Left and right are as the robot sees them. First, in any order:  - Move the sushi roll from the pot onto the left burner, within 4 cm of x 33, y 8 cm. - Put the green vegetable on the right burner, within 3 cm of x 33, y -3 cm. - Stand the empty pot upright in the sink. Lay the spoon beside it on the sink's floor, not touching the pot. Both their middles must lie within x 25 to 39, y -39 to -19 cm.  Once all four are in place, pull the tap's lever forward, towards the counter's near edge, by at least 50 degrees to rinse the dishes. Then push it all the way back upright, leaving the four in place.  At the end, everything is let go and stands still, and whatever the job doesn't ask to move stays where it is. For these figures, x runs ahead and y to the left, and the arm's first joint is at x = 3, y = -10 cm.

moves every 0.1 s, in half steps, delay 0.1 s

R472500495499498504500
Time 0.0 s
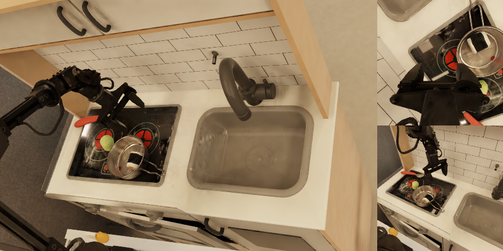C551 R387658361516599498427511432052

R438498490500492508500
R410496487500492515500
R385498483500488516500
R391510482500488515500
R403520485500488515500
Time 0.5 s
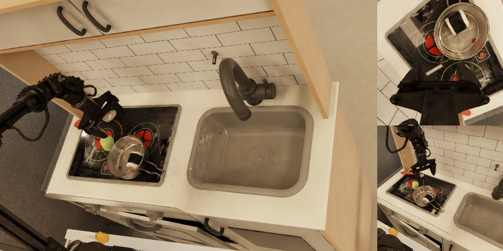C551 R369659360505600498426502433052

R437532488499490510500
R463536493501490504500
R480528491500492502500
R486514490498494500500
R487504493
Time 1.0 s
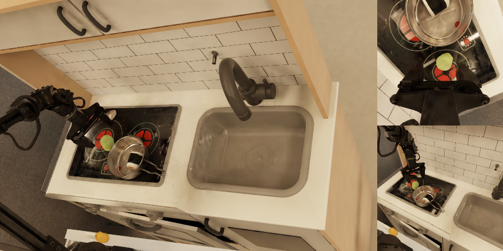C551 R361663359500600499427500432052

R489504493500494500500
R489502493500494500500
R489502493500492500500
R493502496
R495502497
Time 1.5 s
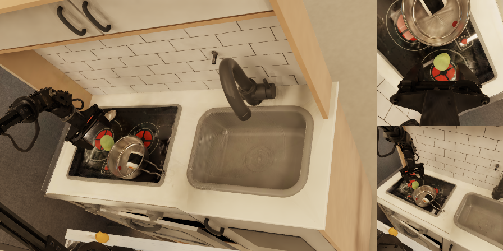C551 R360664359500600499428499431052

hold
hold
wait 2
R498524500
R498550500
R498558493
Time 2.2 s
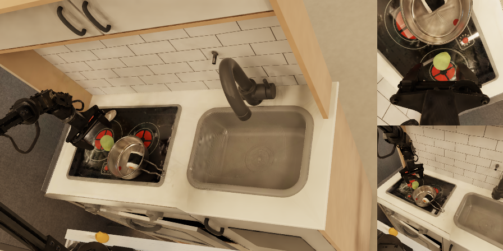C551 R360669359500600501429501430052

R498552491
R497530495
R500512494
hold
hold
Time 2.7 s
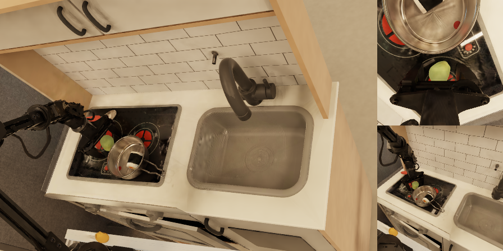C551 R360674358500600499429500430052

hold
hold
R500502500500502500460
R500502502500502500460
R500500500500500500462
R500502498500500500469
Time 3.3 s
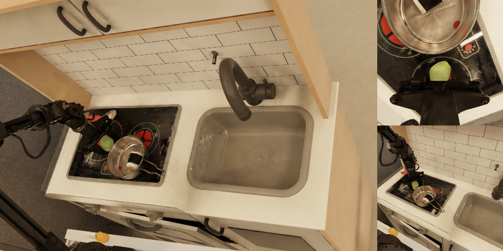C551 R360674358500600500429500430032

R500500500500500500469
R500500500500500500469
R510480502500510500490
R516460508500518500490
R537450516500544500490
R554446524502566499490
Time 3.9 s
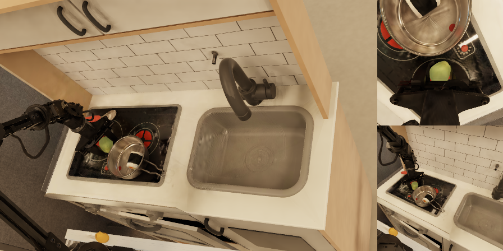C551 R362670357500600496416498445032

R571460529504578499490
R577472528506584500490
R574492519504580499490
R571504514502572499490
R558522509502558500490
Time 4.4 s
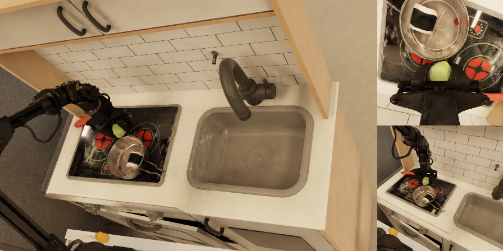C551 R376667360500600497400500505032

R549534509504548499490
R530538504500526498490
R514534502498508500490
R508518502
R508506502
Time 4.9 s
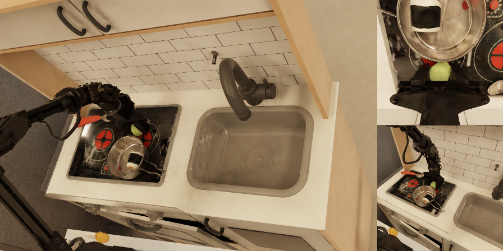C551 R381674362500600499403500525032

R508500502
R508500502
R508500502
R508500502
R508500502
R506500501
R504500501
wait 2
R502496500502500500516
R502494500500500500516
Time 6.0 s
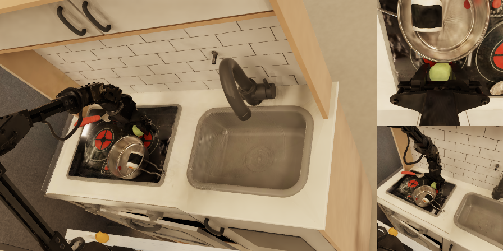C551 R382674362500600499403500526039

R501474502500500500513
R498456501
R490444489500470500500
R486434482504442501500
R483444469504426501500
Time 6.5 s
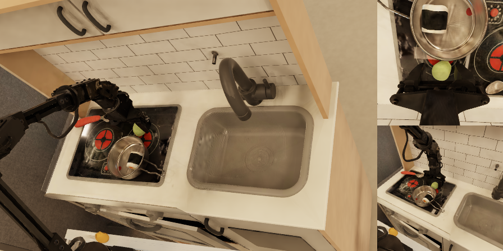C551 R382667361499600499400500508046

R484456457502420500500
R484466450500418500500
R485472453500418500500
R485484455500420500500
R482492456500424500500
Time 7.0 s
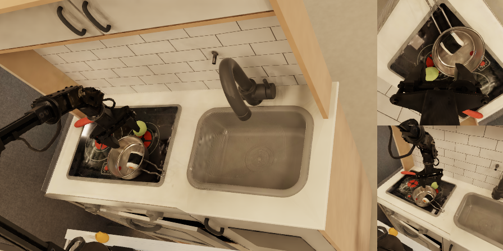C551 R381660348499600498425498434046

R483502463500434500500
R483508469502444500500
R488516476502460500500
R489520485502474499500
R489512493500486500500
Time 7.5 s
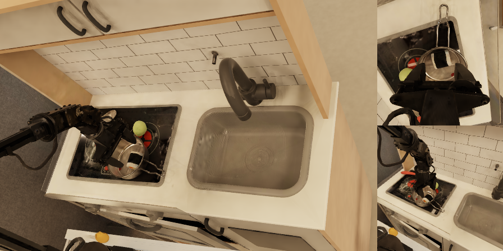C551 R380664343500600500451500413046

R489502495498492500500
R490498498500492500500
R490498498500494500500
R491498496
R491498496
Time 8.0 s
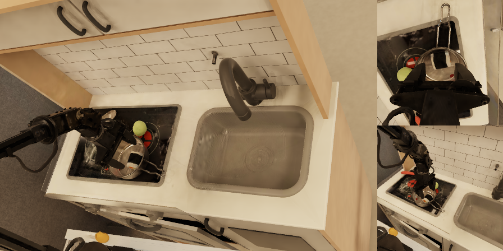C551 R379664343500600499453500412046

R492498498
R497500497
hold
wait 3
R500524502
R500546502
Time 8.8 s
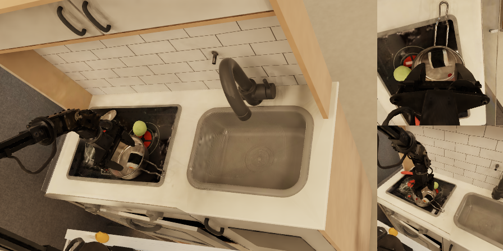C551 R379666343500600501454501411046

R500550500
R500546498
R500526500
R499510498
hold
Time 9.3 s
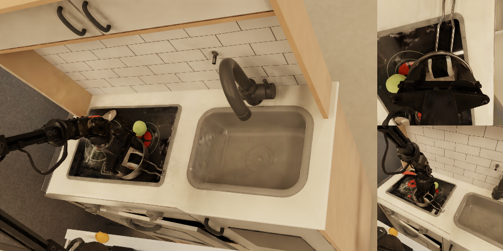C551 R379673343501600500455500411046

hold
R500502500500500500460
R500502500500500502460
R500500500500500500465
R502500500500502500466
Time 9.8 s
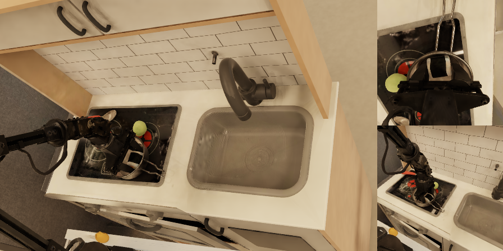C551 R379673343500600500456500410035

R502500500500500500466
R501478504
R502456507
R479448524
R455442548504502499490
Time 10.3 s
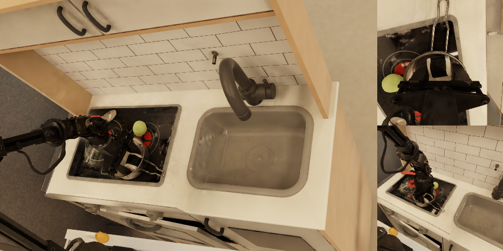C551 R376668344499600496453496412029

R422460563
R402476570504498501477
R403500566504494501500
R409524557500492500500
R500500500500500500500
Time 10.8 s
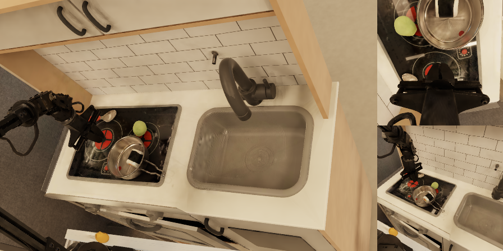C551 R357665359499600500453499412000

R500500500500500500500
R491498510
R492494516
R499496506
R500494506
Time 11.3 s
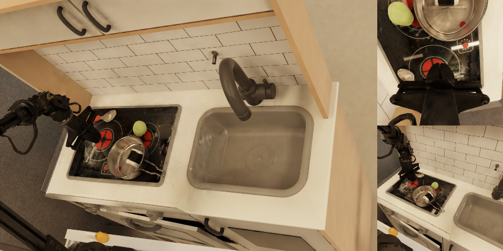C551 R357666358499600498454498411000

R499494506
R522486493502502500540
R547478477500504498540
R573472457500504498533
R592466445502504500514
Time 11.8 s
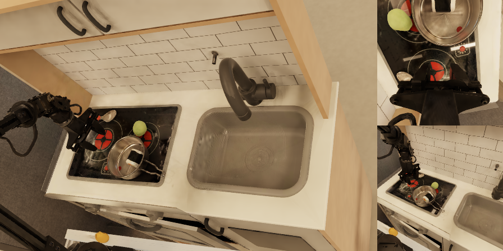C551 R362663354499600498455498411040

R592480447
R580494452502506499500
R554514468
R534526480
R519518488
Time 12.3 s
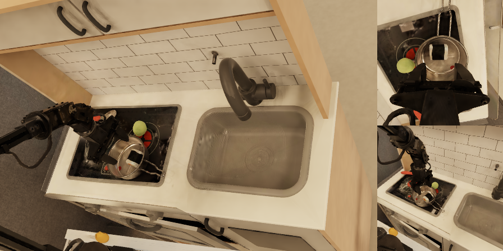C551 R377663345499600500453500412044

R512508493
R507502496
R507502496
R507502496
R507502496
R504502499
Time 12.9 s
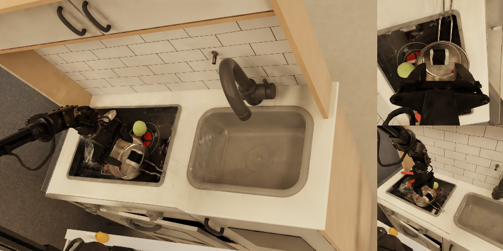C551 R378663345499600500452500412044

hold
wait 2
R503526497
R505550495
R504554491
R502548492496500501500
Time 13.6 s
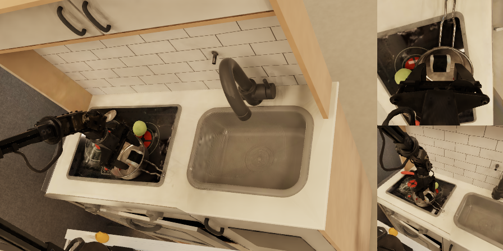C551 R379672344500600501453501412044

R501526496
R501510496
hold
hold
R500500500500502502460
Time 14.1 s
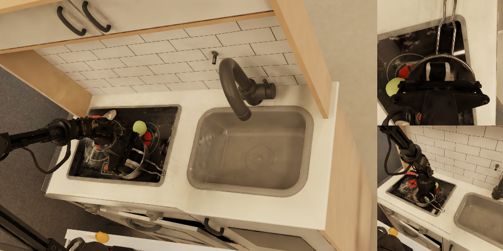C551 R380674343500600499454499411044

R500500500500502502460
R500500502500502500468
R500500502500500500468
R500500500500500500468
R498500500
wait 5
R499476504
R500454508
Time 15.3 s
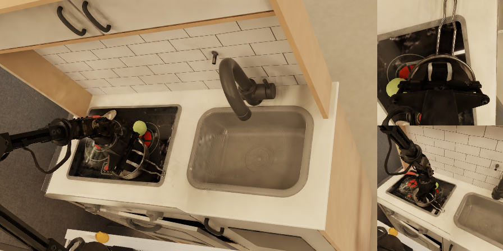C551 R380673342500600496454497411033

R471448524500498500490
R444444550506498500490
R414460563506494501490
R392474567504492501490
R392498565502492499490
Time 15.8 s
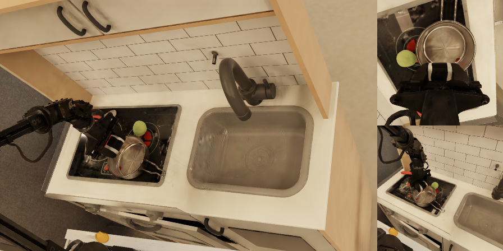C551 R365664356499600500451499413033

R399524555500492500490
R422540538498494500490
R442544526
R465540514
R483536504
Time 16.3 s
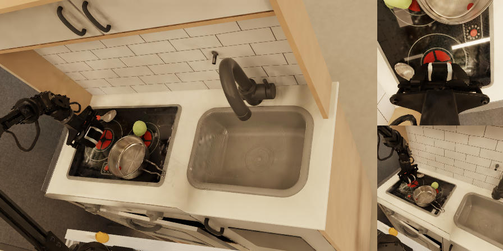C551 R352672363500600498453498412033

R491518502
R491504502
R491496502
R491496504
R493498502
R493498502
R493498502
R496498501
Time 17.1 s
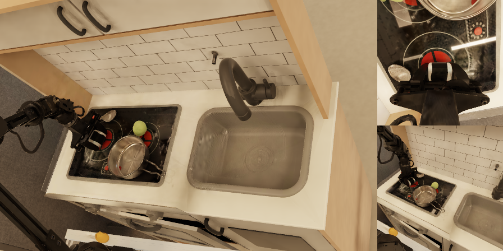C551 R351675363500600498453498412033

R498498501
hold
hold
R500496500500500500518
R500494500500500500518
R501474504500500500515
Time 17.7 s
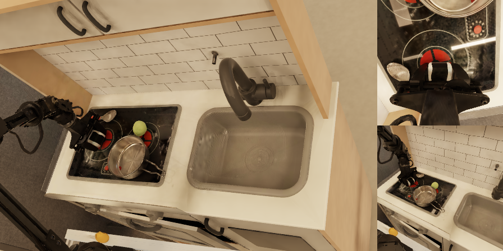C551 R351675363500600498453498412048

R503454505
R496442530500486506500
R489432557505470514500
R486458573508464518500
R485488575506464518500
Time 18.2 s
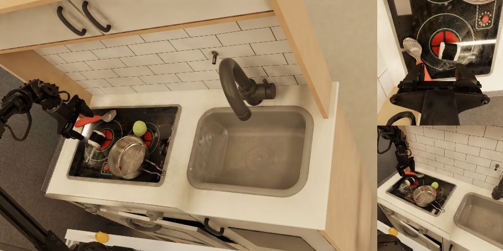C551 R345662373491600502474500403049

R497518551501478511500
R504538526499490504500
R506526510
R507510504
R507500504
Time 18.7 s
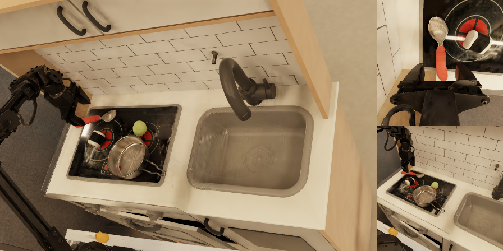C551 R344666379487599501486499401049

R510500502
R508498502
R510500502
R508500502
R504500501
hold
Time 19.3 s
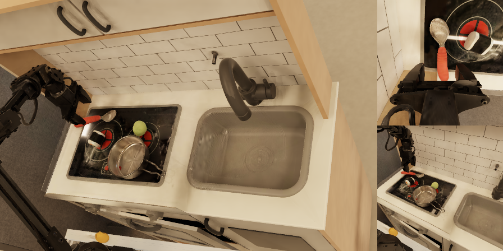C551 R344666380487599501486499401049

hold
hold
R494524499498498500490
R487548495500496500490
R487554493498498500494
R492546492
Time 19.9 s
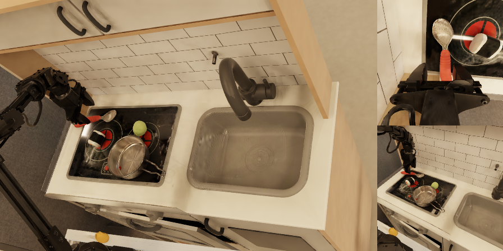C551 R344673381486599502486500401040

R494530490
R496514491
R496504493
R496504493
R496504493
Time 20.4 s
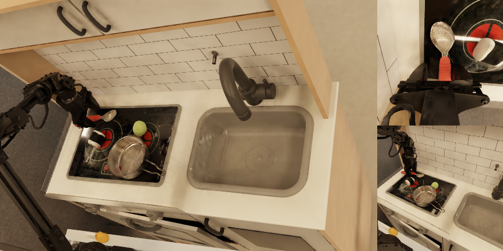C551 R344675381486599502485500401040

R496504493
R495504497
R495504495
R497502497
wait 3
R499502498500500500460
R499502498500500500460
R499500498500500500475
R503500505502504500481
R503502505500504500481
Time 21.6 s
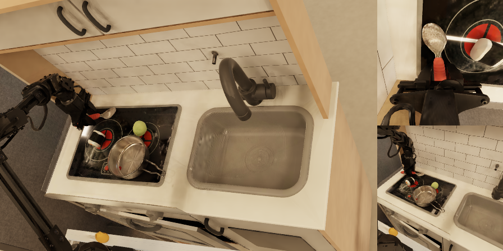C551 R344675380487599501489499401020

R501502504500502500481
R510476502502506500490
R518452503502510500490
R551440480499524498490
R577436458499536496490
R603444444499548496490
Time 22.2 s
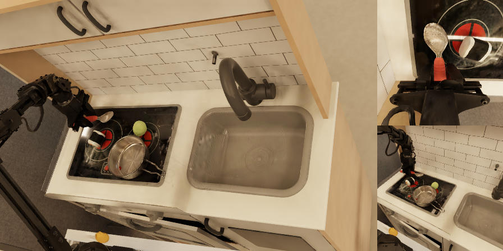C551 R348669373487599499474495404019

R621458438500556494490
R628472436502560492490
R626476437502562492490
R628480444501568494490
R633486449504572493490
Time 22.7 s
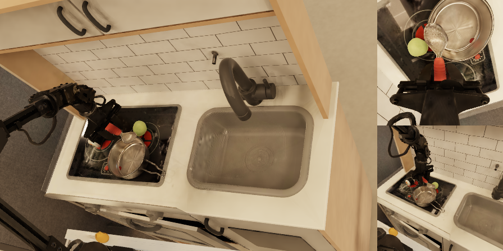C551 R379665356494600502423497436019

R636492454504580493490
R635496456503588495490
R627496462505592495490
R620498467505594495490
R610498472507592496490
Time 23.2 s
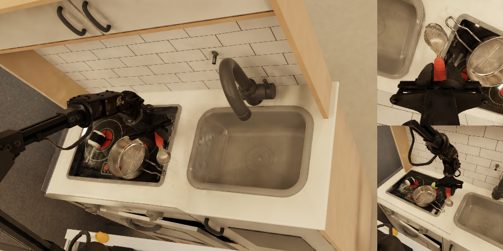C551 R405665347501600505400501503019

R603500475507592498490
R598520480509588498490
R597540484509584496490
R576572484504564499490
R557594488504544499490
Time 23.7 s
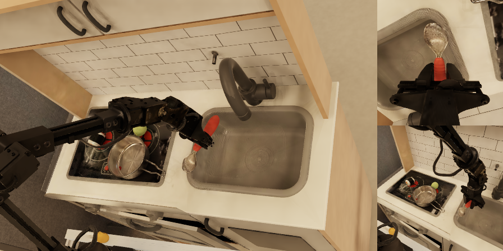C551 R427676343509599509431500572019

R534594488502526500490
R521580491500512500490
R515556498
R512542501
R512518501
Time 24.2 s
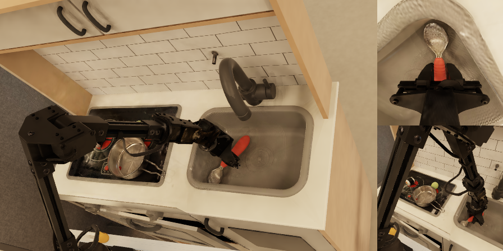C551 R429693341509599508436500577019

R512502501
R511500499
R509500498
R508500500
R511500499
R509500498
R506500500
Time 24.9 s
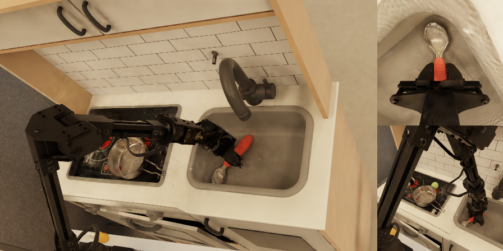C551 R430693342510599509437500578019

hold
hold
hold
R500498498500500502524
R502494499500500500524
R502474500500500500518
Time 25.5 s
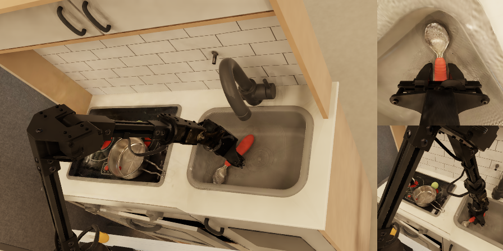C551 R431693342510599508438499579040

R503456503
R488426505500482500500
R473400508499466498500
R454404501499444498500
R436420492498424500500
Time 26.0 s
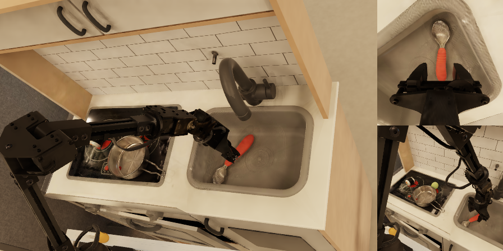C551 R427676340507599508418501558041

R424436489496418501500
R422446488498416500500
R421454488500416502500
R421456488500418502500
R422464490501416502500
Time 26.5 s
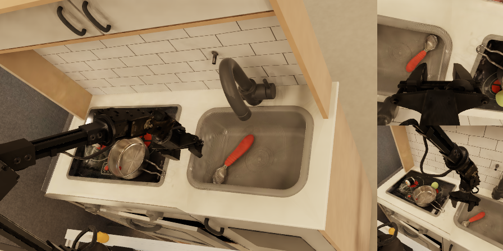C551 R412666337500600507400501494041

R423470493503414505500
R428482492503420505500
R429490494505424505500
R437498494505434505500
R446504494505444503500
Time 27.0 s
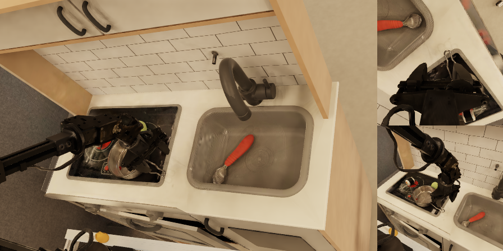C551 R396663335490599506430498428041

R458508495503460503500
R468510498503472503500
R480506499504484501500
R488502497500494500500
R490498498
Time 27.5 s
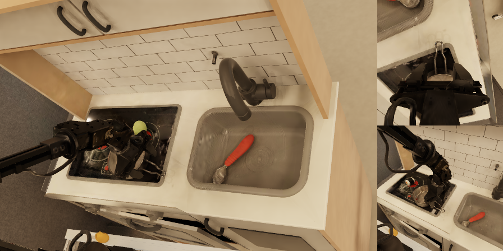C551 R392664335488599507442499419041

R490498498
R490498499
R492498500
R492500498
R496498499
hold
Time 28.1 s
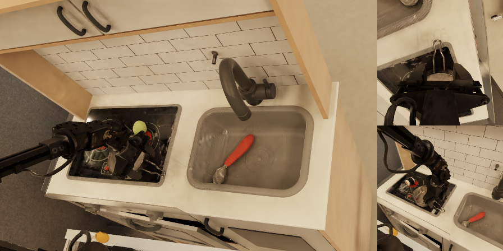C551 R391664335488599506443498418041

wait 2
R498520500
R495538503
R493540502
R494536499
R498520500
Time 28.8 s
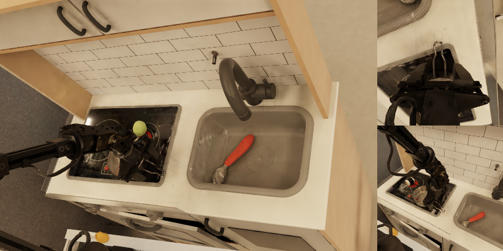C551 R390671336488599507443499418041

R500508500
hold
hold
R500502500502500500460
R500502500502500500460
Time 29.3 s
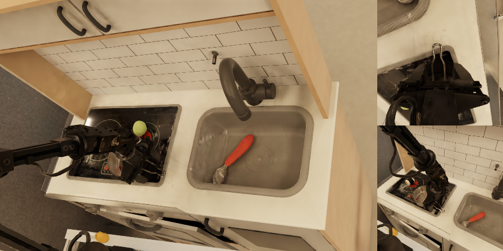C551 R390671336488599508443499418026

R500500500500500500474
R502500500500500500478
R500500500500500500478
R500500498500500500478
R513482499499506498490
R523464498499512498490
R547462487497534495490
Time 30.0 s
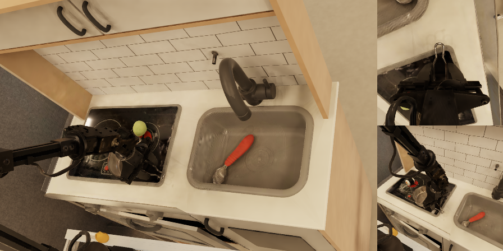C551 R391669334488599504439496421022

R569460487500556492490
R575474490500576492490
R571486496501590494490
R565494498503590497490
R564498500501590496490
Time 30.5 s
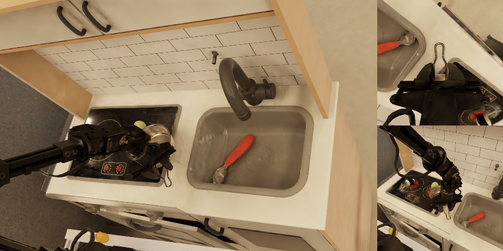C551 R405666331496600506402497482022

R564502502503590497490
R562506501503590497490
R564510502503590497490
R567514503505588497490
R573522504505590495490
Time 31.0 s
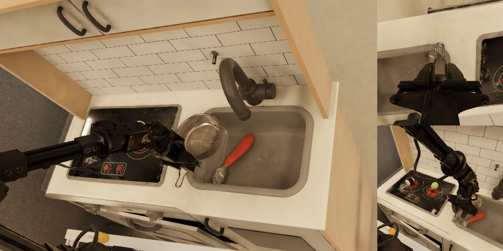C551 R417668331502600506416498554022

R575528505505590495490
R580544510503584495490
R585560514502580492490
R568568509501558494490
R548566506503538497490
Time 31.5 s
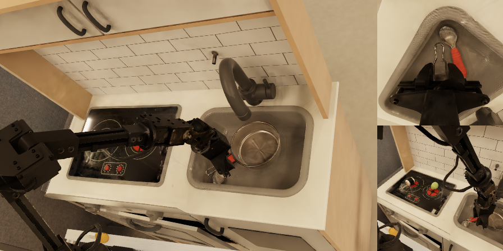C551 R435683333511599503475500597022

R528552503500518498490
R516540500
R512516501
R509504498
R507502498
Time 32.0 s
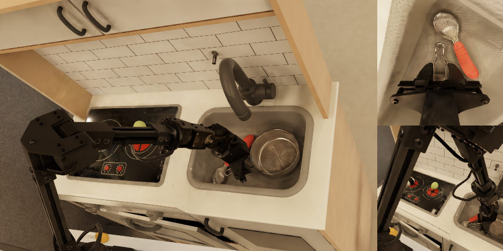C551 R437689334512599503479500598022

R507502498
R507502498
R507502498
R507502498
R505502497
R503502497
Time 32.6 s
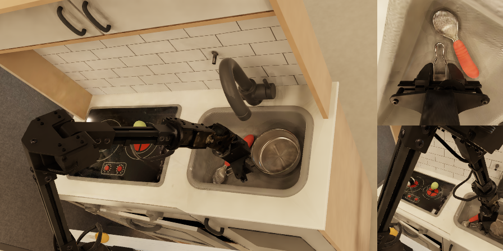C551 R438689334513599503479500598022

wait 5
R500498498500502500518
R500494500500500500518
R502476499502502500514
R503454505
R506448500519510505500
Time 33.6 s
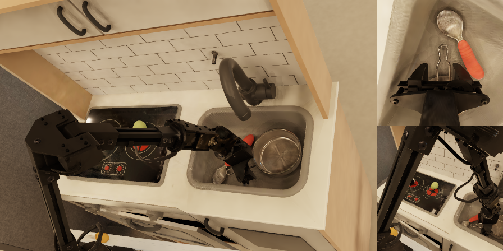C551 R438688333511599501481501598038

R513444497537520509500
R537450493536534520500
R557454502534540527500
R582450527529534530500
R594446545525530533500
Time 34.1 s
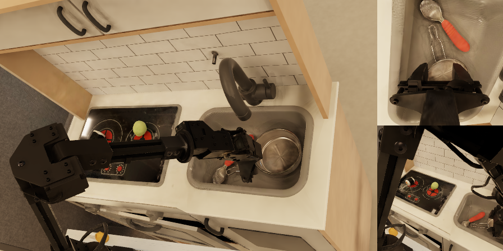C551 R450675336491595531513470595038

R569442563523502522500
R541432574525476508500
R520434573523470500500
R511440569518472494500
R501456560512480495500
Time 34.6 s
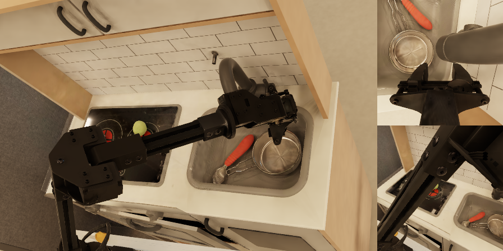C551 R461663346480588543508458590038

R493468558509486496500
R488480540506490500500
R488486524504494499500
R487488517
R490486516
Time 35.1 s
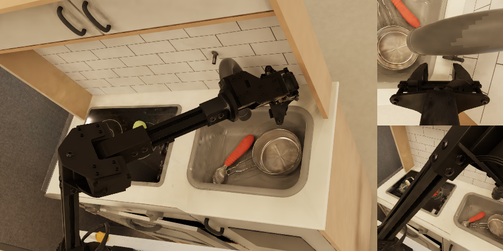C551 R461661352479587545502455589038

R490486516
R490486516
R493488513
R494492509
R497496503
hold
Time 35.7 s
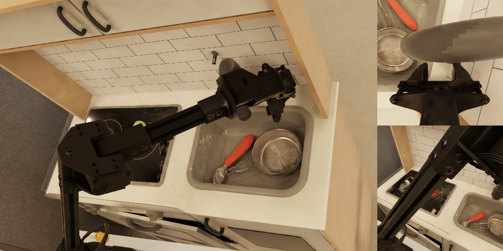C551 R460661354478587545501454589038

hold
R497498518500500500509
R497496534500500500509
R494506540500498500505
R493522535
R498538508498500501500
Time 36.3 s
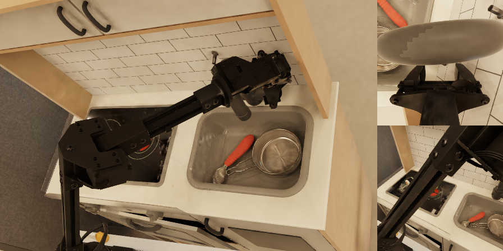C551 R460659360479586546500453588047

R503538486498504500500
R502526469510510501500
R491520461522512504500
R493526455531518506500
R501522455540524506500
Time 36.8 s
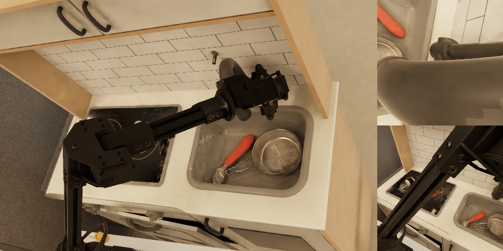C551 R455666359478574564505435576047

R503536455539526510500
R502548459534524511500
R506548467524520510500
R501552473515514512500
R499540479506508508500
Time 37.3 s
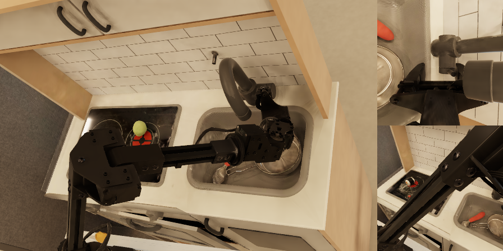C551 R456671356486552584516417554047

R499526481499504506500
R500518485
R500518485
R500518485497502505500
R500518484497502503500
R499514487
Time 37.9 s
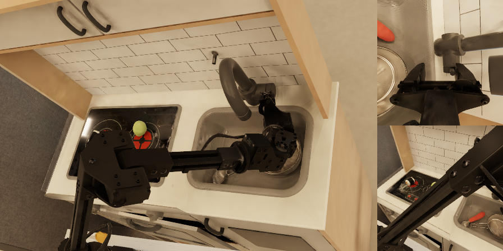C551 R456672355486550586519416551048

R501510490
R502506492
R501504496
hold
hold
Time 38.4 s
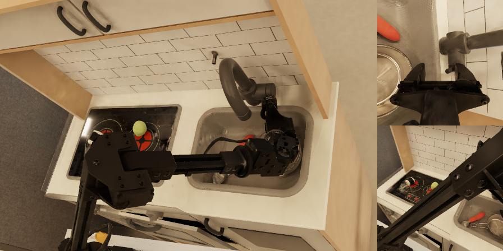C551 R456673354486550586520417552048

hold
R498488516504498499488
R498476531511496497488
R502470533514494495493
R506468534514494493500
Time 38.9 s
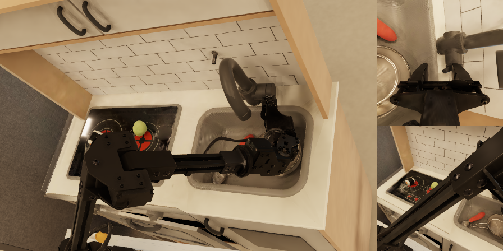C551 R457672355487548587520416550037

R507470531514496495500
R505470530514496495500
R502464523510496494500
R500460516507496496500
R500454515507498496500
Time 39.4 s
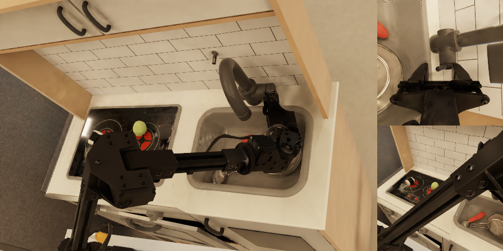C551 R458670356487545588519414546037

R501452513505498495500
R498448516505496495500
R493450519507494498500
R494450523507496498500
R494448530507496496500
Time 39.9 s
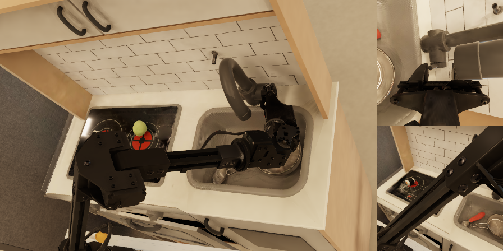C551 R458664357488544589520413546037

R495452534505494495500
R496454540505494495500
R501460546506496493500
R500462549508494494500
R499466553508494494500
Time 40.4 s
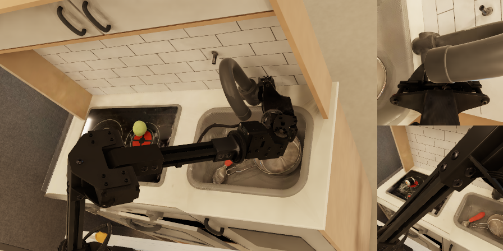C551 R459661360486545588521414547037

R499472553508494494500
R495476542505494495500
R492478533505494497500
R491480527505496497500
R489480526505496495500
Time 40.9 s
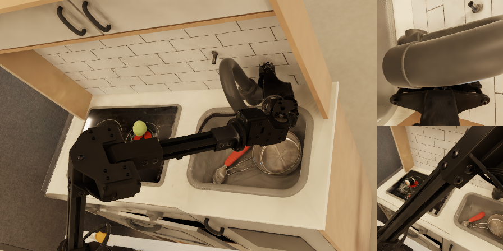C551 R460659363487544589519413546037

R489480526505494495500
R492478525505494495500
R490484522505496497500
R493486519505496497500
R494488517
R492488516
R499480496504498499507
R506472477504500499507
R506478462
R505480448
R508488446
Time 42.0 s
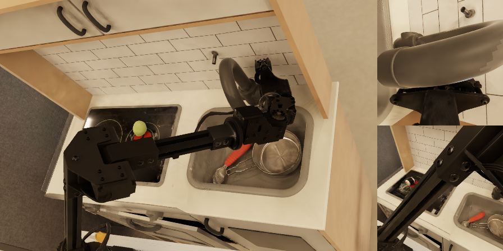C551 R459654362485542590517412544043

R511498449
R510500461
R506500475
R503498480
R503498482
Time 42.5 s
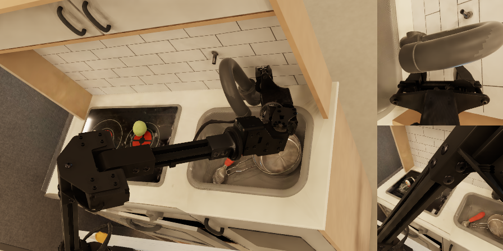C551 R460654358486542590518412544043

R503500482
R504500483
R506498485
R504500491
R501500494
hold
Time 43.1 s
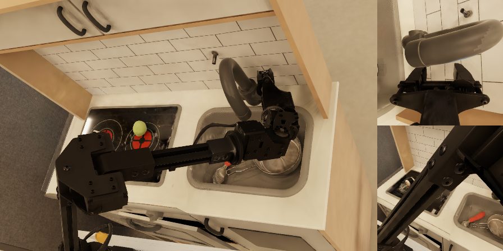C551 R460654356486542590518412544043

hold
hold
hold
hold
hold
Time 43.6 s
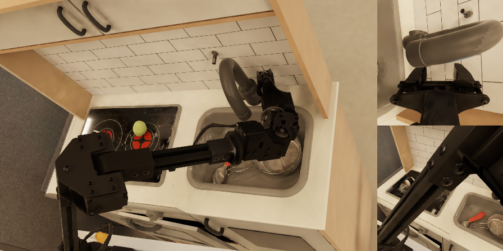C551 R460654356486542590518412544043

hold
hold
hold
hold
hold
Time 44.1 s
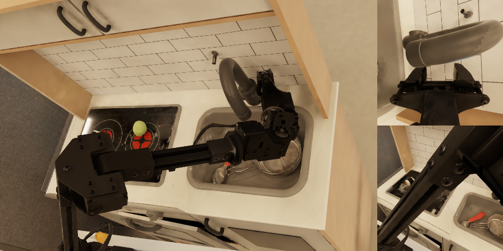C551 R460654356486542590518412544043

hold
hold
hold
hold
hold
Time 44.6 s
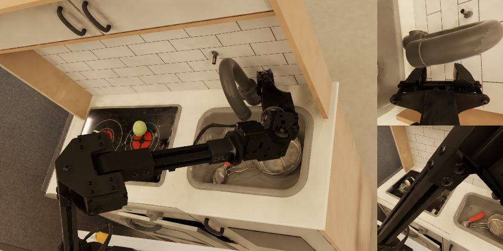C551 R460654356486542590518412544043

done
